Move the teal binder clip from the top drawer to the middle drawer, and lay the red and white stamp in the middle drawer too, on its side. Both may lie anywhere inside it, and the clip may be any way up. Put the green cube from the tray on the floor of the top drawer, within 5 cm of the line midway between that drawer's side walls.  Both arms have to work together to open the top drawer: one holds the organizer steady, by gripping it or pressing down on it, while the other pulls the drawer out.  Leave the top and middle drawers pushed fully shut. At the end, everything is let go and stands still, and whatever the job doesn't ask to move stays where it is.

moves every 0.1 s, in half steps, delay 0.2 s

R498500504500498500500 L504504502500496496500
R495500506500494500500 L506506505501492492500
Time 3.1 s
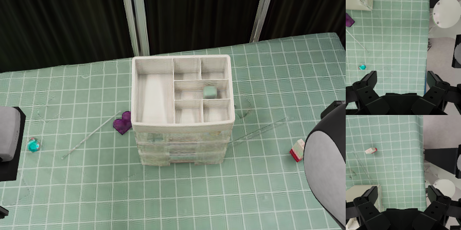C560 R558640303498600503499502400085e560558183 L430642298502600500506500400085e436557180

R488500515500486500500 L513516511500484484500
R486502521500482500500 L516524518500478478500
R481502528500478500494 L520528520499476474494
R479502528500474498494 L522528521499474474494
R477502530500472498492 L524526521497474473493
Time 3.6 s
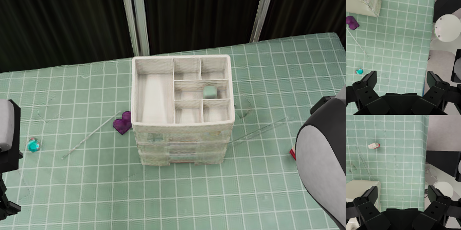C560 R555641307498600503513503401083e561556187 L434646301517599502522498402083e434555184

R479502530498472500500 L524526521495474473500
R480502532498474500494 L522526521493474471495
R478500532500474500500 L522526521493476471500
R477502530500472498494 L524526521491476471500
R479502528500472498500 L524526523491476473500
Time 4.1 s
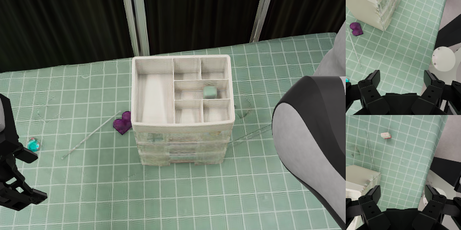C560 R548641314499600502538502407072e563553196 L439653306541591504543485411073e431552192

R480502532500474500495 L522524523491476473494
R478502532500474500500 L522524523489478473494
R477502530498472500494 L522526523487480470494
R477502530500472500500 L522524523487480470500
R478502532500474500493 L522524523485480472500
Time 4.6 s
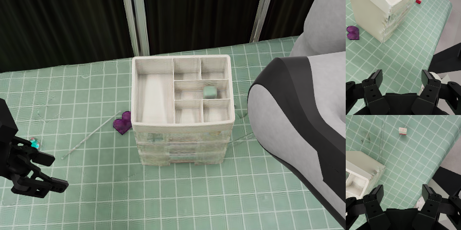C560 R542641321499600501561502421066e563550205 L445660310561579506555463425066e429550205

R479502530500474500500 L522522521485482472500
R476502532498472498494 L522524523483482470494
R478502532500472498500 L519526524483482470494
R479502530500474500494 L520526522481484472494
R479502530500474500500 L522522523481486472500
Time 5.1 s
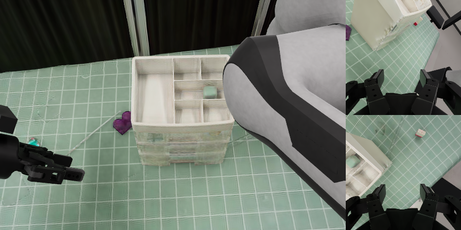C560 R536642329500600501579501439056e561549214 L451666315579561508554438443058e427550223

R477502530498472500495 L520522522481488472495
R476502532498472500500 L520524522481488470500
R479502530498474500494 L520524522479488470495
R479500530498474500500 L517524524477488471500
R477502528498472500493 L517524524477490471495
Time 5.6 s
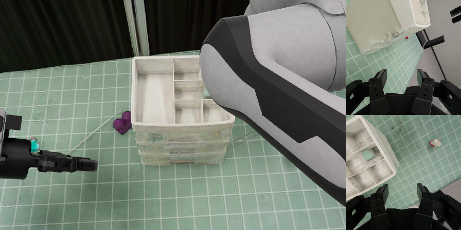C560 R530642336500600501592501461050e559549223 L457672320591540509540416463051e428555244

R477502530498472500500 L519522524479492472500
R477500530500474500495 L520526522477494469500
R479500528500476500500 L516522520479496473500
R486502517498484500500 L508514515488496483500
R491502513498488502500 L507510513489498487495
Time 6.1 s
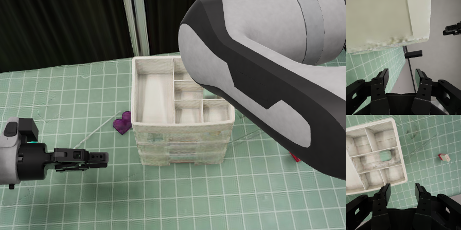C560 R524642343500600501599500483042e557550230 L461678324598519509520404483047e427563261

R491500513498488502500 L509506511487498487495
R491500513500488500500 L509512513489498487500
R491502511500490500500 L507512511491498487500
R495502509500492500500 L505504507493500489500
R495500509500494500495 L503508508493500491500
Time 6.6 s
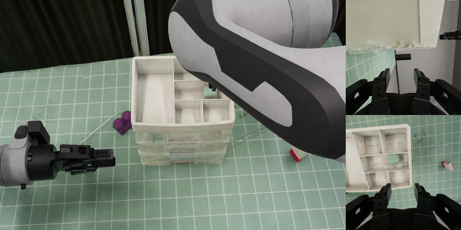C560 R521643346500600500600500496041e555550235 L464681327599506510507400494042e426572271

R495502509498494500495 L505510511491500491500
R493502507498494500500 L507508509493500491500
R498500504 L503504506497500494500
hold
hold
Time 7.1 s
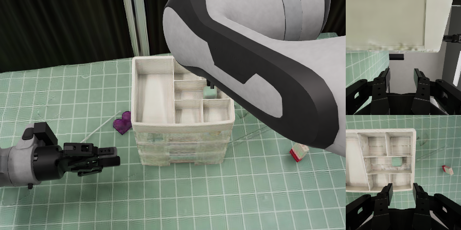C560 R520643348500600500600500501036e554551236 L465683328600500509500400500042e425576275

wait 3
R502508498 L506502501
R506514497 L512502501
R515532494 L530504505500500500494
R521546492 L541506509500500502494
R523556489502500500496 L553508510500500502493
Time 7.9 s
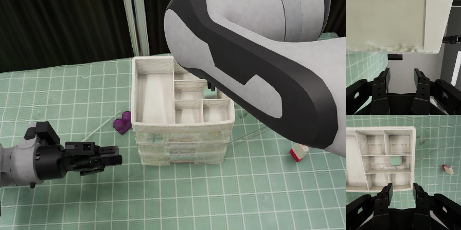C560 R522645347500600499600500501036e554551237 L468683329600499510499400500039e426576276

R519550490 L551506510
R513530493 L530504505
R508524497 L522504504
R506526499 L520502504
R506530497 L526502505
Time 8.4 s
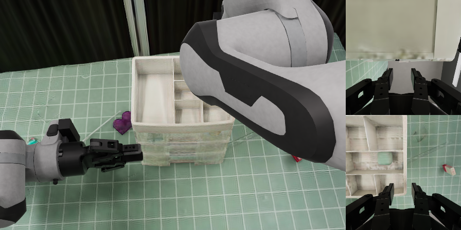C560 R526656345500600499600500501031e555551237 L478684331600500509500400500032e429576276

R504526500 L520502504
R502518502 L509502505
R502518502 L506502505
R502518502 L509502505
R500512502 L508502503
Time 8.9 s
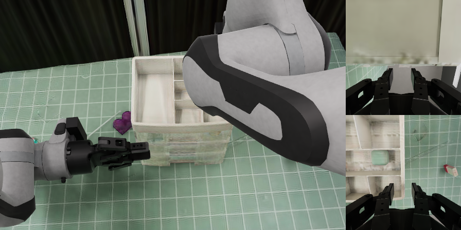C560 R527662344500600500600500501031e554551238 L482684332600500510500400500032e431576276

R500512502 L506502503
R500514502 L504502504
R498514502 L504502504
R498506502500500500469 L504504502500500500468
R500502502500500500469 L502504500500500500468
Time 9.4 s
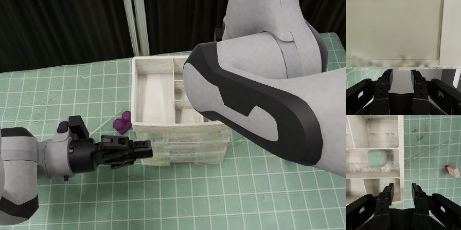C560 R527664344500600500600500501031e554551239 L483684333600500510500400500032e431576276

R500502502500500500472 L502504502500500500472
R500502502500500500481 L500502502500500500480
R500502500500500500491 L500502500500500502489
R500502500500500500493 L500502500500500502490
R500502500500500500493 L500502500500500502490
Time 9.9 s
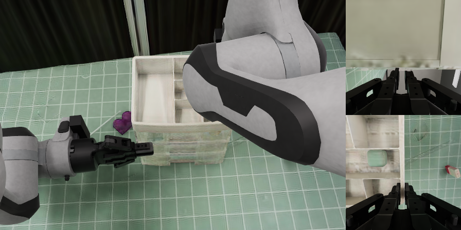C560 R527665345500600500600500501007e554552240 L483684333600499509499400500010e431577276

R500502500500500500493 L501502494500500502490
L502502486
L502502466
L501502452
L500502442
L501502440
L501502440
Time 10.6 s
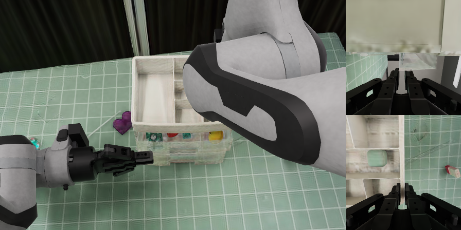C560 R527665345500600500600500501007e554552240 L483684327600500510500400500010e431574274

L500500444
L500500462
L501500472
L501500474
L501500470
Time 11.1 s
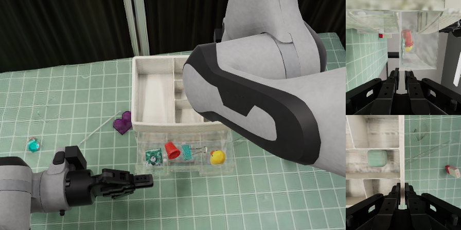C560 R527665345500600500600500501007e554552240 L484684314600500510500400500010e431571271

L501500474
L500500482
L499500488
L500500486
L500500484
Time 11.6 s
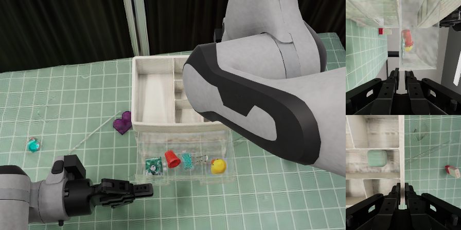C560 R527665345500600500600500501007e554552240 L484684309600500510500400500010e430570269

L500500482
L500500486
L501500492
hold
hold
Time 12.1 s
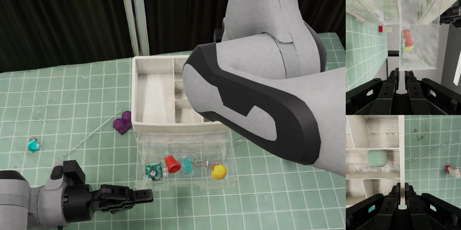C560 R527665345500600500600500501007e554552240 L484684307600500510500400500010e430569269

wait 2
R500502502500500500519
R500500502500500500519
R500492502500500500518
R498480500500500500510
R496460502
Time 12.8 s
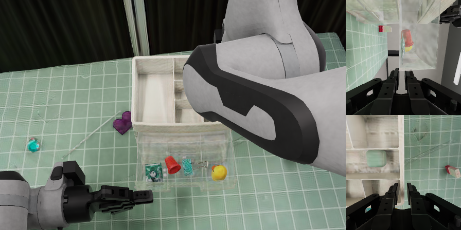C560 R527665345500600500600500501021e554552240 L484684306600500510500400500010e430569269

R496450502
R484452518506500501500
R473462529508502499500
R459478542510502499509
R454484549512500499509
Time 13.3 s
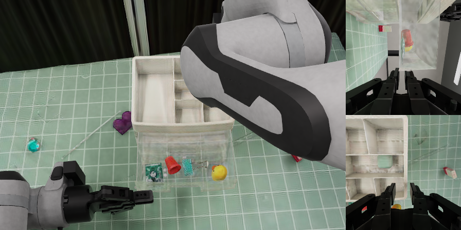C560 R525656347499600502600501501026e554551238 L484684306600500509500400500010e430569269

R465500542510500499508
R479514526506502499500
R491532511
R497540506
R498536500
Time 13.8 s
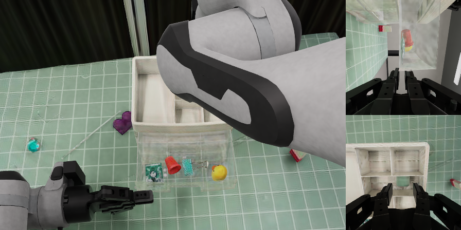C560 R516658357499600510600501500037e551553244 L484684306600500509500400500010e430569269

R494524501
R494508501
R494504499
R498500500502500498463
R498496500502500498463
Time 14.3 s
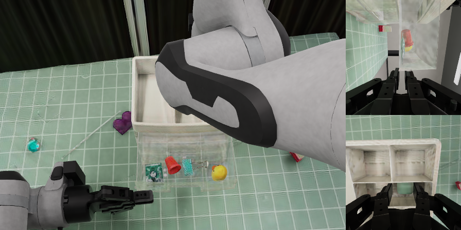C560 R515665357499600510600501500037e549554247 L484684306600500509500400500010e430569269

R498496500500500500466
R500494500500500500473
R500494500500500500473
R500494500500500500473
R500488498
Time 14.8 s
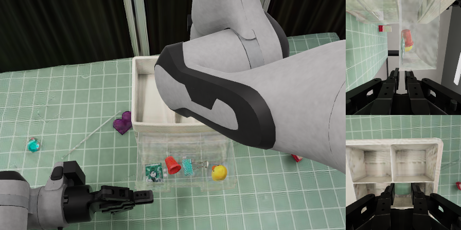C560 R515665357500599510600500501027e550554247 L484684306600500509500400500010e430569269

R500482498
R501464492
R501450488
R500438484
R500438484
R499452488
R499466492
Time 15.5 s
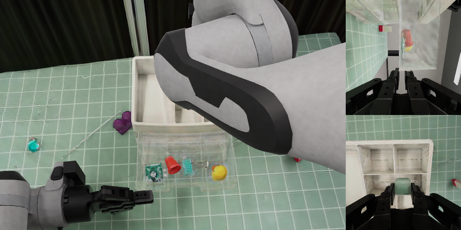C560 R515654354499599510600501501027e551552242 L484684306600500509500400500010e430569269

R498486496
R500492498
R500496498
R500494498
R500494498
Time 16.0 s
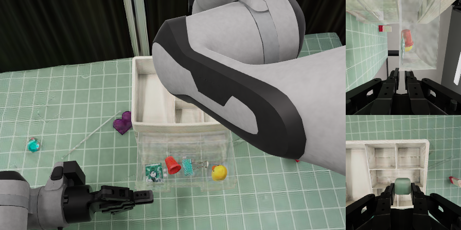C560 R515650354499599510600501501027e552552239 L484684306600500509500400500010e430569269

R500494498
R500494498
R500494498
R500496498
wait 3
R495500487
R491502475
R481504450
R479504437
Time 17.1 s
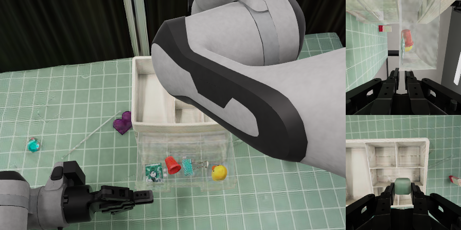C560 R514650352500600510600500501027e553551238 L484684306600500509500400500010e430569269

R480504443
R480508447
R478514445
R480514447
R483526456
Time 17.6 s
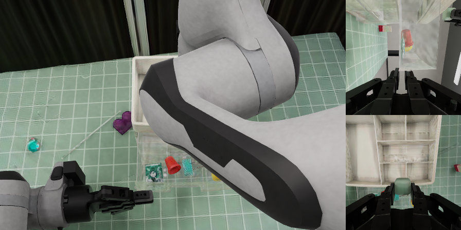C560 R509652338500600510600500501027e555550229 L484684306600500509500400500010e430569269

R488542466
R490566481
R492572497
R499552510
R499550512
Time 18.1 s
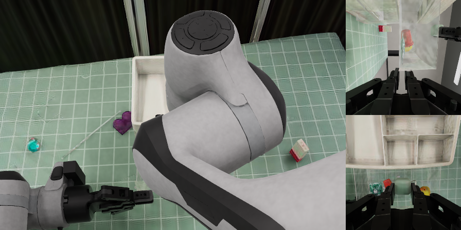C560 R505664328500600510600500501027e554549227 L484684306600500509500400500010e430569269

R501554510
R501558508
R499548510
R499522508
R500512504
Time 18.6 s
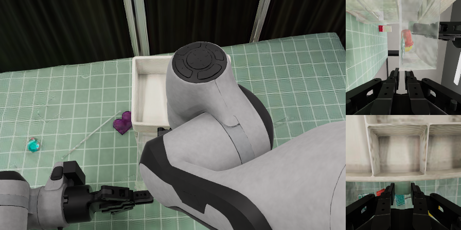C560 R505678330500600510600500501027e551551236 L484684306600500509500400500010e430569269

R502508502500500500514
R500504502500500500508
R500500502502500500508
hold
R500494502
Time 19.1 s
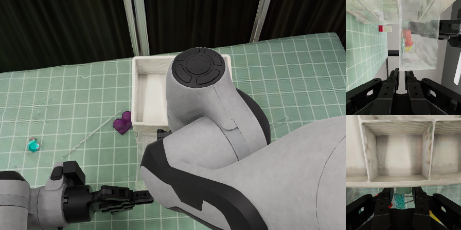C560 R505679330500600510600500501034e550551238 L484684306600500509500400500010e430569269

R500488500
R501472494
R501462488498498500500
R499460476494496499500
R498466468492492499500
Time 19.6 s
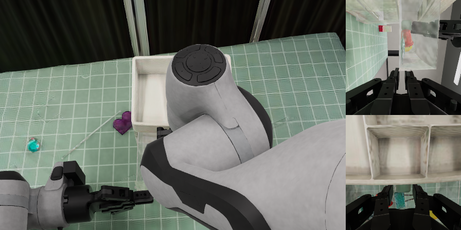C560 R505675329500599511600500501034e551551235 L484684306600500509500400500010e430569269

R496480465492492499495
R497490470492492501495
R499496474494494501500
R500496482496496502500
R500494484496496500500
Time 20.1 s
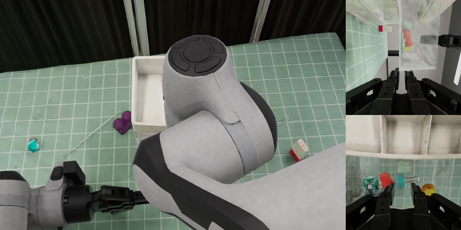C560 R505670322500600504600500507029e554549228 L484684306600500509500400500010e430569269

R499496488
R497498490498496502500
R497498488498496502500
R500498484496496502500
R499496488
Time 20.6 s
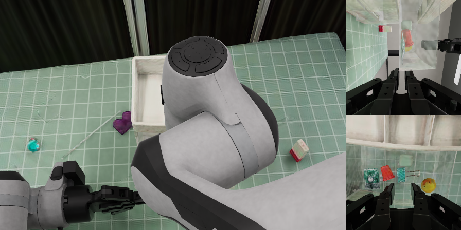C560 R505669319500600501599500511029e554549226 L484684306600500509500400500010e430569269

R499496494
hold
hold
hold
hold
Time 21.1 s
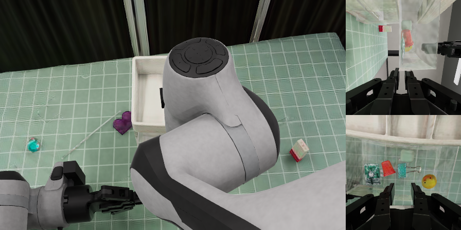C560 R505669317500600500599500512029e554549226 L484684306600500509500400500010e430569269

R500508500
R500514500
R498532502
R496544504
R495550506
R495544506500502500500
R498534504
R498528502
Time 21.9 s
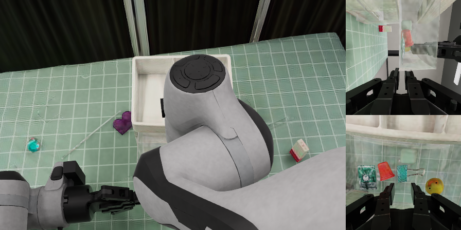C560 R504679317500600499599500511029e552550231 L484684306600500509500400500010e430569269

R498520502
R500514502
R500506504502500498471
R500502504502500498471
R500502502500500500474
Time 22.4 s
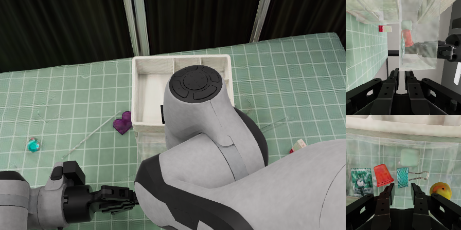C560 R504683317500600500599500511026e550551234 L484684306600500509500400500010e430569269

R500502502500500500483
R500502502500500500484
R500502502500500500484
R500494502
R500484502
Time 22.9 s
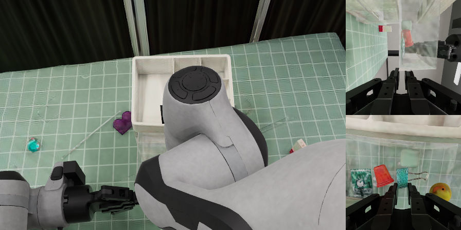C560 R504683317500600500599500511016e551550233 L484684306600500509500400500010e430569269

R500460500
R500444500
R500432500
R500434500
R500450500
R500464500
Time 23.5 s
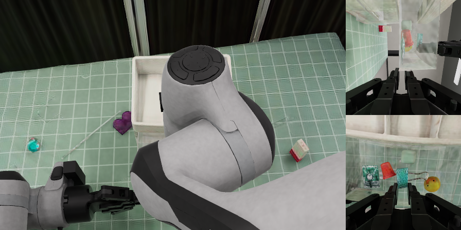C560 R504669317500600500599500511016e554549227 L484684306600500509500400500010e430569269

R500486500
hold
hold
hold
R506502503502502500490 L499500510500500500522
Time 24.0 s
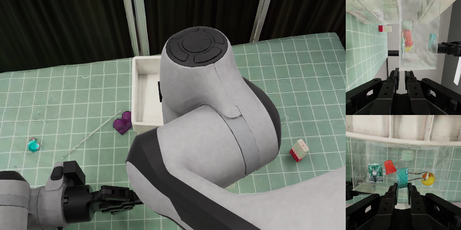C560 R504664317500600500599500511016e556549223 L484684306600500509500400500010e430569269

R510502503504504500490 L500500520500500500522
R521500506510510501490 L499500544500500500521
R531498508516514500490 L499504560500500500513
R530500505514512500490 L500504572
R520502502510508499490 L500504568
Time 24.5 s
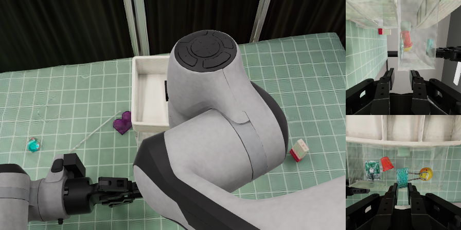C560 R508664319499600506600500504016e557549221 L483684314600500509500400500032e430570270

R508502503504504500490 L499504544
R504500502 L500502534
L498502532
L500502536
L501504530
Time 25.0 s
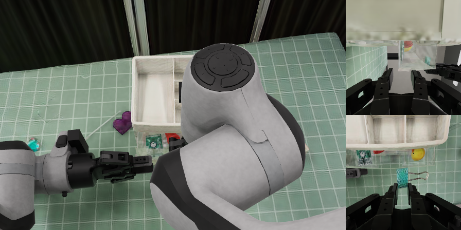C560 R510664319500600510600500501016e558549218 L483684326600500509500400500032e431574274

L500504520
L500504518
L498504516
L500504516
L500504516
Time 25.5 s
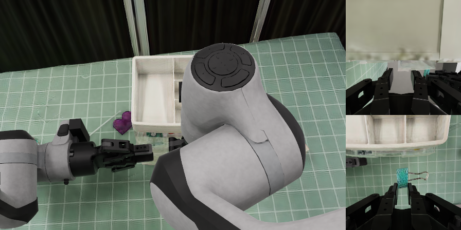C560 R510664319500600510600500501016e558549218 L483684332600500509500400500032e431576276

L500504518
L499504512
L499504506
hold
hold
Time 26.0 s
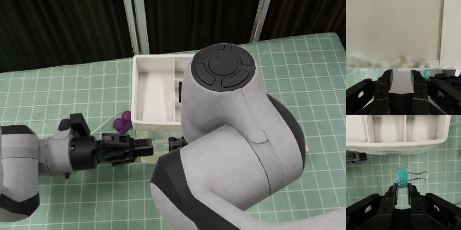C560 R510664319500600510600500501016e558549218 L483684334600500509500400500032e431577277

hold
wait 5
L501500490
L500500482
L501502476
L498502478
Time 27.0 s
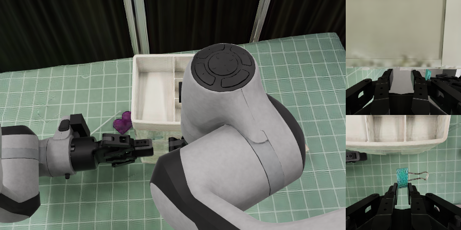C560 R510664319500600510600500501016e558549218 L483685333600500509500400500032e430577277

L499524488
L499542494
L500560498
L500560502
L501542510
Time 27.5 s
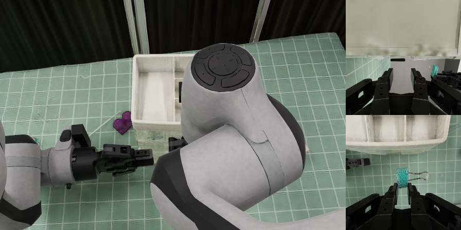C560 R510664319500600510600500501016e558549218 L483691330600501510501400501032e430580279

L500524516
L500506518
L498500514
L499498508500500500468
L500498502500500500468
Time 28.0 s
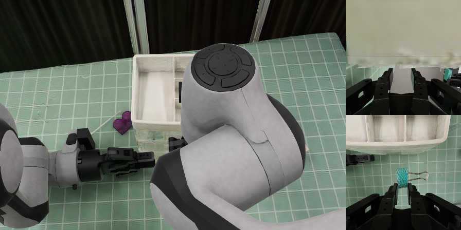C560 R510664319500600510600500501016e558549218 L483700334600500510500400500032e429588285

L500498498500500500472
L500498498500500498481
L500500498500500500489
L500500498500500500490
L501500492500500500490
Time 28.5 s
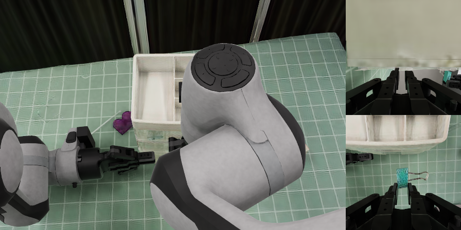C560 R510664319500600510600500501016e558549218 L483700335599500510500400500010e429588285

L500500484
R500504500 L500500464
R500508500 L502500450
R500522500 L501500440
R500532502 L501500438
R500538504 L501500438
R500534504 L502500442
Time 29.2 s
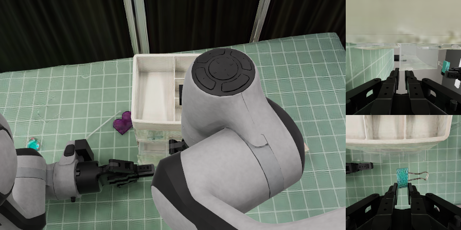C560 R510668318499600510600501501016e558549219 L483700324599500511500400500010e429586283

R500522502 L502500460
R500518502 L502500468
R500516502 L501498472
R500518502 L500498468
R500516502 L501498472
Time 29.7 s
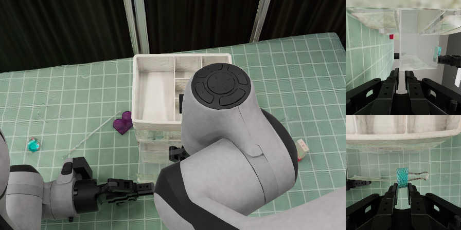C560 R510674319499600510600501501016e556549223 L484700314599500511500400500010e428584282

R500512502 L500498478
R502508502 L500498486
R500508502 L500498486
R500510502 L500498484
R500512502 L500498478
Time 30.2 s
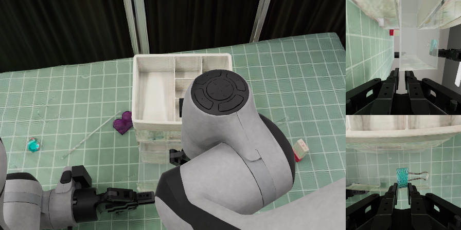C560 R510676319499600510600501501016e555549226 L484700310599500511500400500010e428583281

R500510502 L500498482
R500504502 L499498490
L498498496
L498498496
L498498496
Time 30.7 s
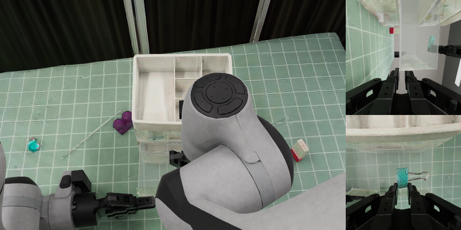C560 R510678319499600510600501501016e554549227 L484700308599500511500400500010e428582281

hold
hold
R500510502
R500520502
R500544502
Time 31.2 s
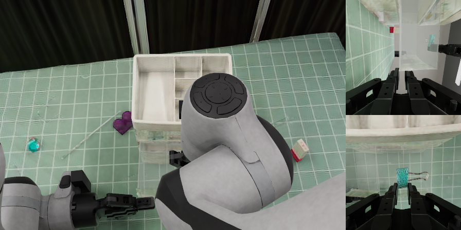C560 R510678319500600510600500501016e554550229 L484700307599500510500400500010e428582281

R502560500
R502564500
R500558502
R500542502
R500534500
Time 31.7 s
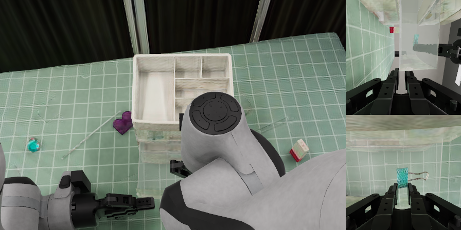C560 R511692319500600510600500501016e550551237 L483700307600500510500400500010e428582281

R500520500
R500512500
R502506500502500500514
R502502500502500500511
R502502500500500500511
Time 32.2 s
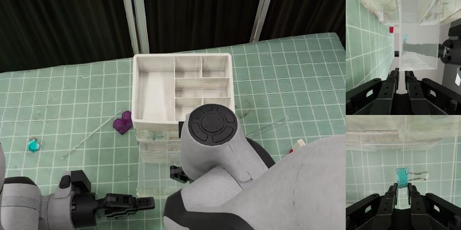C560 R510698319500599510600500501016e548553243 L484700307600500510500400500010e428582281

hold
R500490500
R502480498
R502454496
R501436494
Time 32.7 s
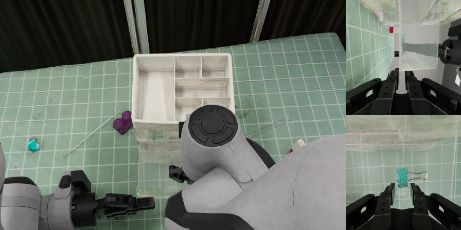C560 R510696319500599510600500501028e549552240 L484700307600500510500400500010e428582281

R501422492
R501420490
R501440492
R501458494
R500486496
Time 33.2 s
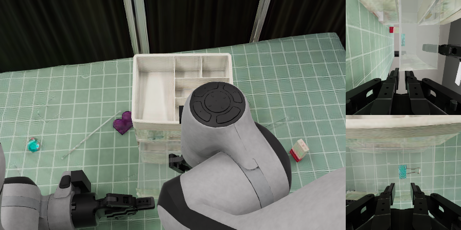C560 R510678318500599511600500501028e554550228 L484700307600500510500400500010e428582281

R500496498
hold
hold
R514498502498504504500
R528496505497506508500
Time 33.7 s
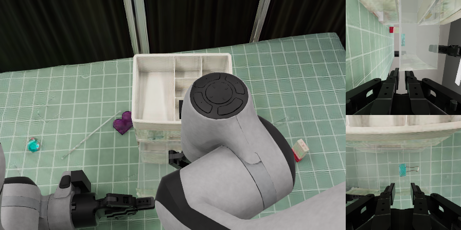C560 R511676318500599510600500501028e555549224 L484700307600500510500400500010e428582281

R551492514495510511507
R563490517492514515507
R564490517490512515507
R562490519490512517507
R558488519490514517505
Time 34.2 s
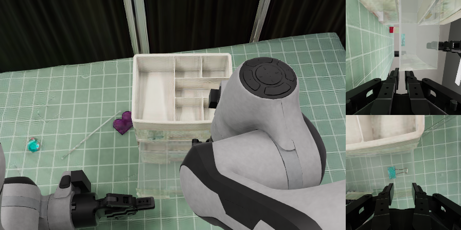C560 R523675321490599505599510490035e558549224 L484700307600500510500400500010e428582281

R564488519490514517500
R543494513493508509500
R541496515493508509505
R546494517491512513505
R572490522488514517500
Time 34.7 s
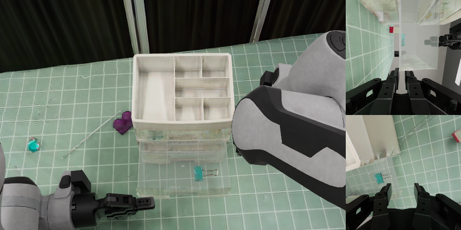C560 R536673325479598499595521478041e562549226 L484700307600500510500400500010e428582281

R549492515491508511500
R537494514491508509505
R544494517489512511505
R574492522486514517500
R547494515491506511500
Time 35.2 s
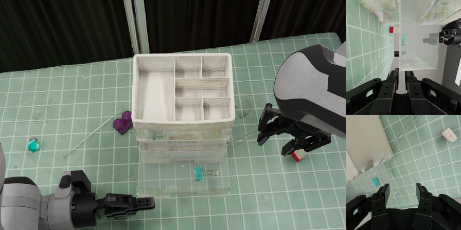C560 R549671329468595494590528466048e562550231 L484700307600500510500400500010e428582281

R532498516489508509500
R540500519485514512500
R564498521484514514500
R568500524484512516508
R550504524480514518508
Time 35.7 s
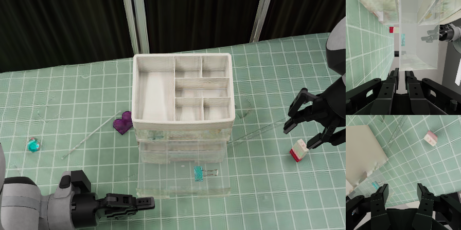C560 R563670333456589488582533453050e563552241 L484700307600500510500400500010e428582281

R538506518484510514506
R546512519482512514500
R540512521478516516500
R549522526472518519505
R549530526472516521505
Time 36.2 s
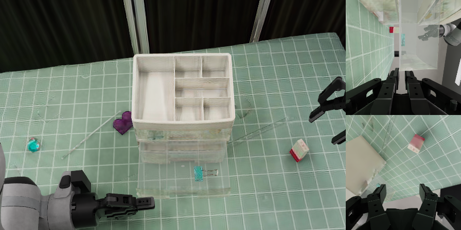C560 R577672338441578480568535436057e567561261 L484700307600500510500400500010e428582281

R530532523472514519505
R523534525470516519500
R518542522470514519500
R516548520470512519500
R512550521468512517500
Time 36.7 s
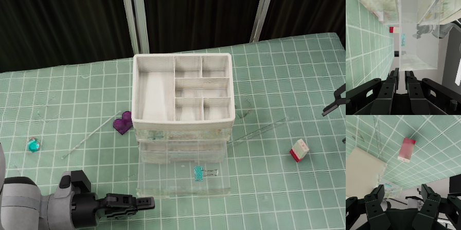C560 R585682343425559471551525418064e575579280 L484700307600500510500400500010e428582281

R506542521470510515500
R506526515483506510500
R507518511485504506500
R505514511483504506500
R503524510485504508500
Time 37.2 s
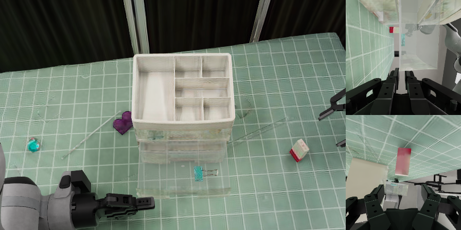C560 R587692346417543466543511410064e585599290 L484700307600500510500400500010e428582281

R505526509487504507500
R505512507489504505500
R503498506
R502506504496500504500
R502512502494502503500
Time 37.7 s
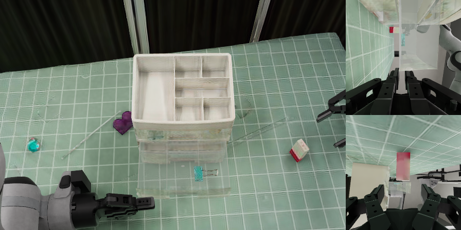C560 R588697348414536464540504408064e589608292 L484700307600500510500400500010e428582281

R504516504489502505500
R506512505491502505500
R504504504
R502500504
R500496502
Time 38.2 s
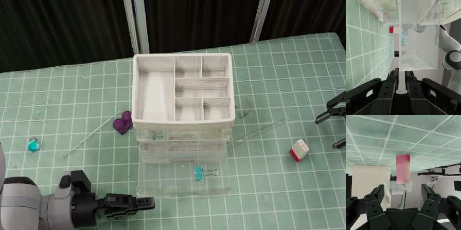C560 R588700348412531463539500408064e591614293 L484700307600500510500400500010e428582281

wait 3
R496500498
R491504495
R475510487
R466516482
R456516477500498498492
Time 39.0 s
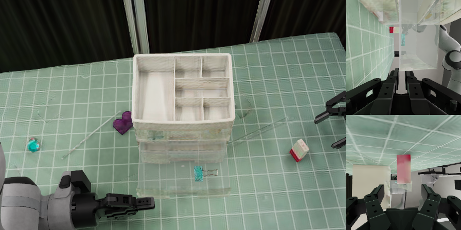C560 R587700348412530463539500408064e591614293 L484700307600500510500400500010e428582281

R458516479500498498492
R464514482500500498492
R472514485
R483508490
R489504495
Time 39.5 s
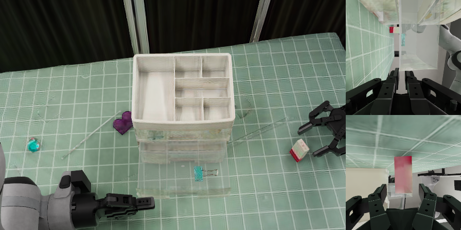C560 R576704343413531462540499408053e585608294 L484700307600500510500400500010e428582281

R496502500502500500460
R498500500502500500460
R500500500500500500460
R500500500500500500460
R500502500500500500468
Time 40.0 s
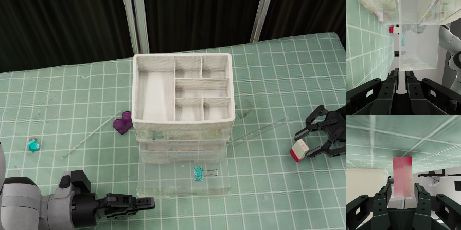C560 R575704342413531462540500408036e584606294 L484700307600500510500400500010e428582281

R500502500500500500468
R500492500500500500468
R500482500
R500458498
R500440498
R500446498
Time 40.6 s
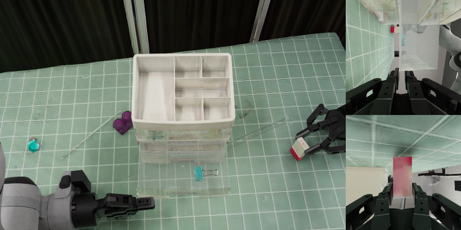C560 R575700343412530462540500408032e584604293 L484700307599500510500400500010e428582281

R500462498
R500488496
R500498496
hold
hold
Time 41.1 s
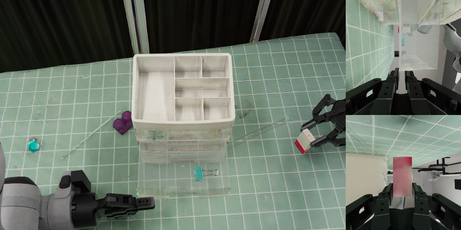C560 R575692343412530462539500408032e583597290 L484700307599500510500400500010e428582281

R495498493504500496490
R487496489509498495490
R472488479519496490490
R461484473528494487490
R454480465532494483490
R452478462532492483490
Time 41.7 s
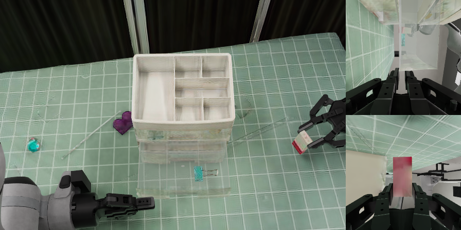C560 R571690341415538464542507409032e579590287 L484700307600500510500400500010e428582281

R454482463532492483490
R454484465532492483490
R454482463532490481490
R456480465532488481490
R455480467530488481490
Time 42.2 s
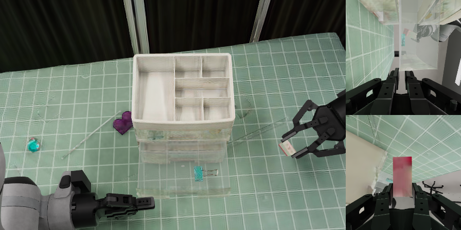C560 R558684331426561473553528420032e567566268 L484700307600500510500400500010e428582281

R456482465530488481490
R456484465528486481490
R454480465528486479490
R455480467528484479490
R457482467528484479490
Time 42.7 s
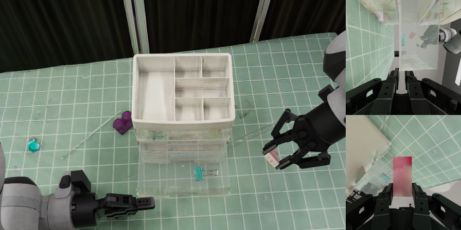C560 R546678323441579483568538437032e562553243 L484700307600500510500400500010e428582281

R455484469525484479490
R453486475525484479490
R446488480525484477490
R446492482525484477490
R443498488523482476490
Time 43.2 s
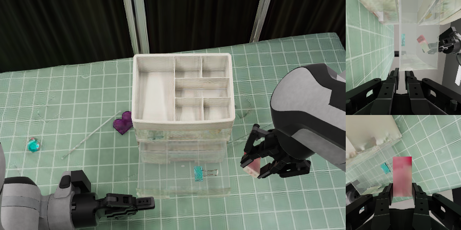C560 R534674317457590494582537457032e562549224 L484700307600500510500400500010e428582281

R440502493521482476490
R436506499521482474490
R434506501521482474490
R462504502512490485490
R463508508509492487490
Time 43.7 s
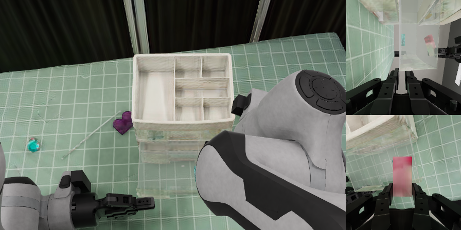C560 R518673314477597508595524480032e559549216 L484700307600500510500400500010e428582281

R454512515512486481490
R447512510512488483490
R451520511510490485490
R461524522512488481490
R460522516509492487490
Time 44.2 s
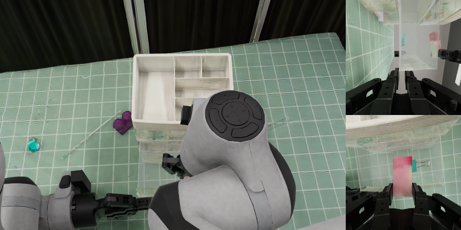C560 R505676316490598516599511494032e553549221 L484700307600500510500400500010e428582281

R464532512505496491490
R482540518505494491490
R476558515505496492490
R481564510
R503550510
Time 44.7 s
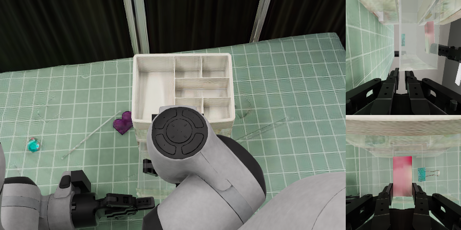C560 R496686318499598521600500501032e548551233 L484700307600500510500400500010e428582281

R499540508
R495528506
R496518504
R498506504502498500514
R498502502502498500512
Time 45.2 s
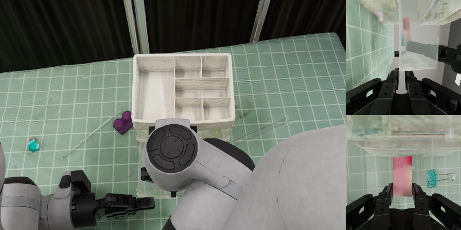C560 R496696320500598522600500500032e547554246 L484700307600500510500400500010e428582281

R498500500500500500512
R498500500500500500506
R498492500
R500486500
R500464498
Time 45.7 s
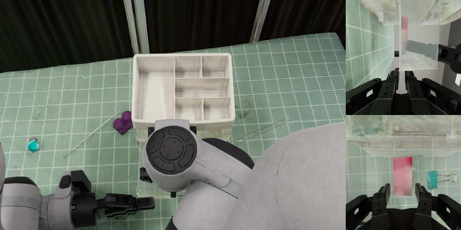C560 R496696320500597522600500501044e547554245 L484700307600500510500400500010e428582281

R501448494
R501434492
R501430492
R501450494
R499466494
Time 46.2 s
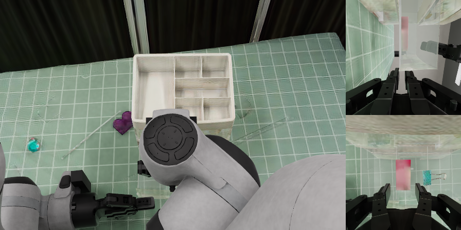C560 R496683320500597523600500501043e548551234 L484700307600500510500400500010e428582281

R500490496
hold
hold
hold
hold
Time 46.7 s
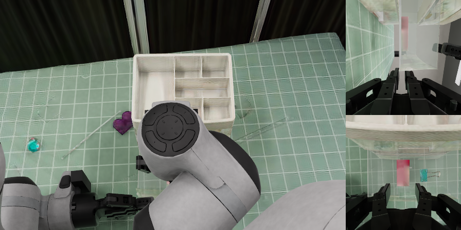C560 R496678319500597522600500501043e549550227 L484700307600500510500400500010e428582281

R500496500 L501500508500500500521
R500494500 L500500516500500500521
R500486498 L500502536500500500521
R500480496 L499504548500500500512
R504472496 L499504560
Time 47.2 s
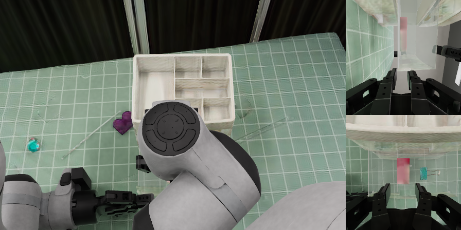C560 R496678319500597522600500501043e549550226 L484699310600500510500400500024e428582281

R510468499 L499504562
R518464502500500500505 L499504564
R522462502500500500505 L499506564
R528462503498500500508 L498506556
R534462504498500500505 L499506548
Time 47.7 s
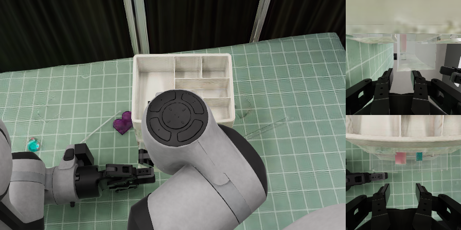C560 R499669319500597523600500501048e551549218 L484699327600499510499400500032e428586283

R537462508500500500509 L498506532
R539462508500500500506 L499504524
R540466506500500500509 L498504514
R540464506500500500505 L499504510
R539464508500500500509 L500504504
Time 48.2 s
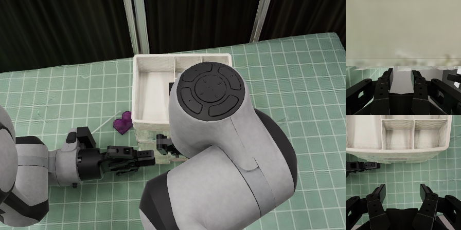C560 R509659321500597523600500501060e555550210 L483699335600499510499400500032e428588285

R539464508498500500506 L500506504
R539462510498500500510 L498504496
R539462510500500500505 L499504490
R539462508500500500509 L493484475500500502506
R542464507500500500505 L486464464500500502506
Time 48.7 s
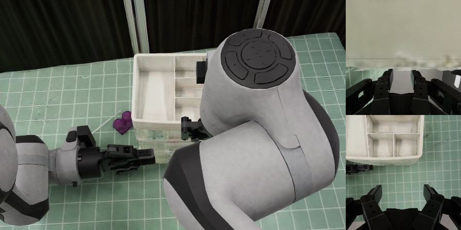C560 R519649324499597522600500501075e558550204 L483699334600499510499400500032e428587284

R531472508500500500509 L477442467500500502519
R519482506 L477444475500500500515
R512492503 L482454484500500500511
R512492503 L487468487
R512490501 L489474489
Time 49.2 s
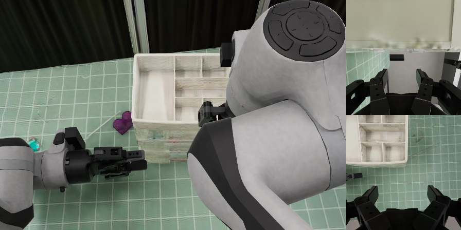C560 R525643325499597523600501501083e559551201 L480688328600499510499400500051e426578278

R508492501 L491478491500500502508
R506496501 L491482493500500502508
R506498503 L493486493498500502505
R506498503 L493490493
R504496502 L495490493
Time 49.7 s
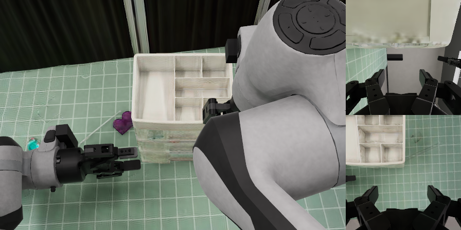C560 R527642325499597523600501501083e560551200 L477682327600500510500400500060e426573272

R504496500 L495488493
R506496501 L495486493
R506498501 L494492495
R504498500 L496500498
L498504498
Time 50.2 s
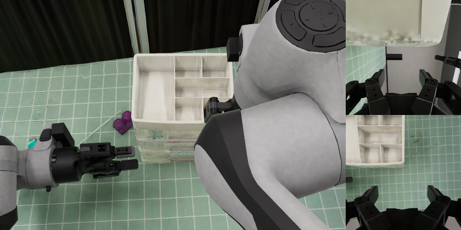C560 R527641326499597523600501501083e560551200 L476678325600500510500400500060e426570270

hold
hold
hold
hold
hold
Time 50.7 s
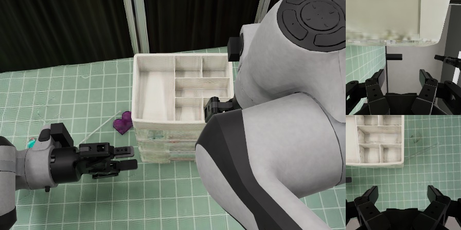C560 R528641325499597523600501501083e560551200 L476678325600500510500400501060e426570270

hold
hold
hold
hold
hold
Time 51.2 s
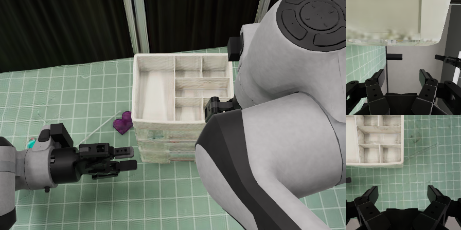C560 R528641326499597523600501501083e560551200 L476678325600500510500400501060e426570270

hold
hold
hold
hold
hold
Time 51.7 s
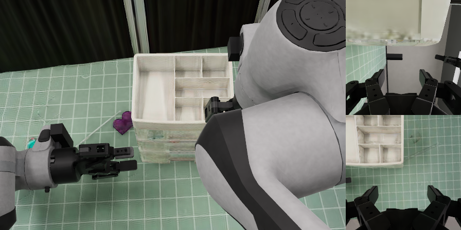C560 R528641326499597523600500501083e560551200 L476679325600500510500400501060e426570270

done
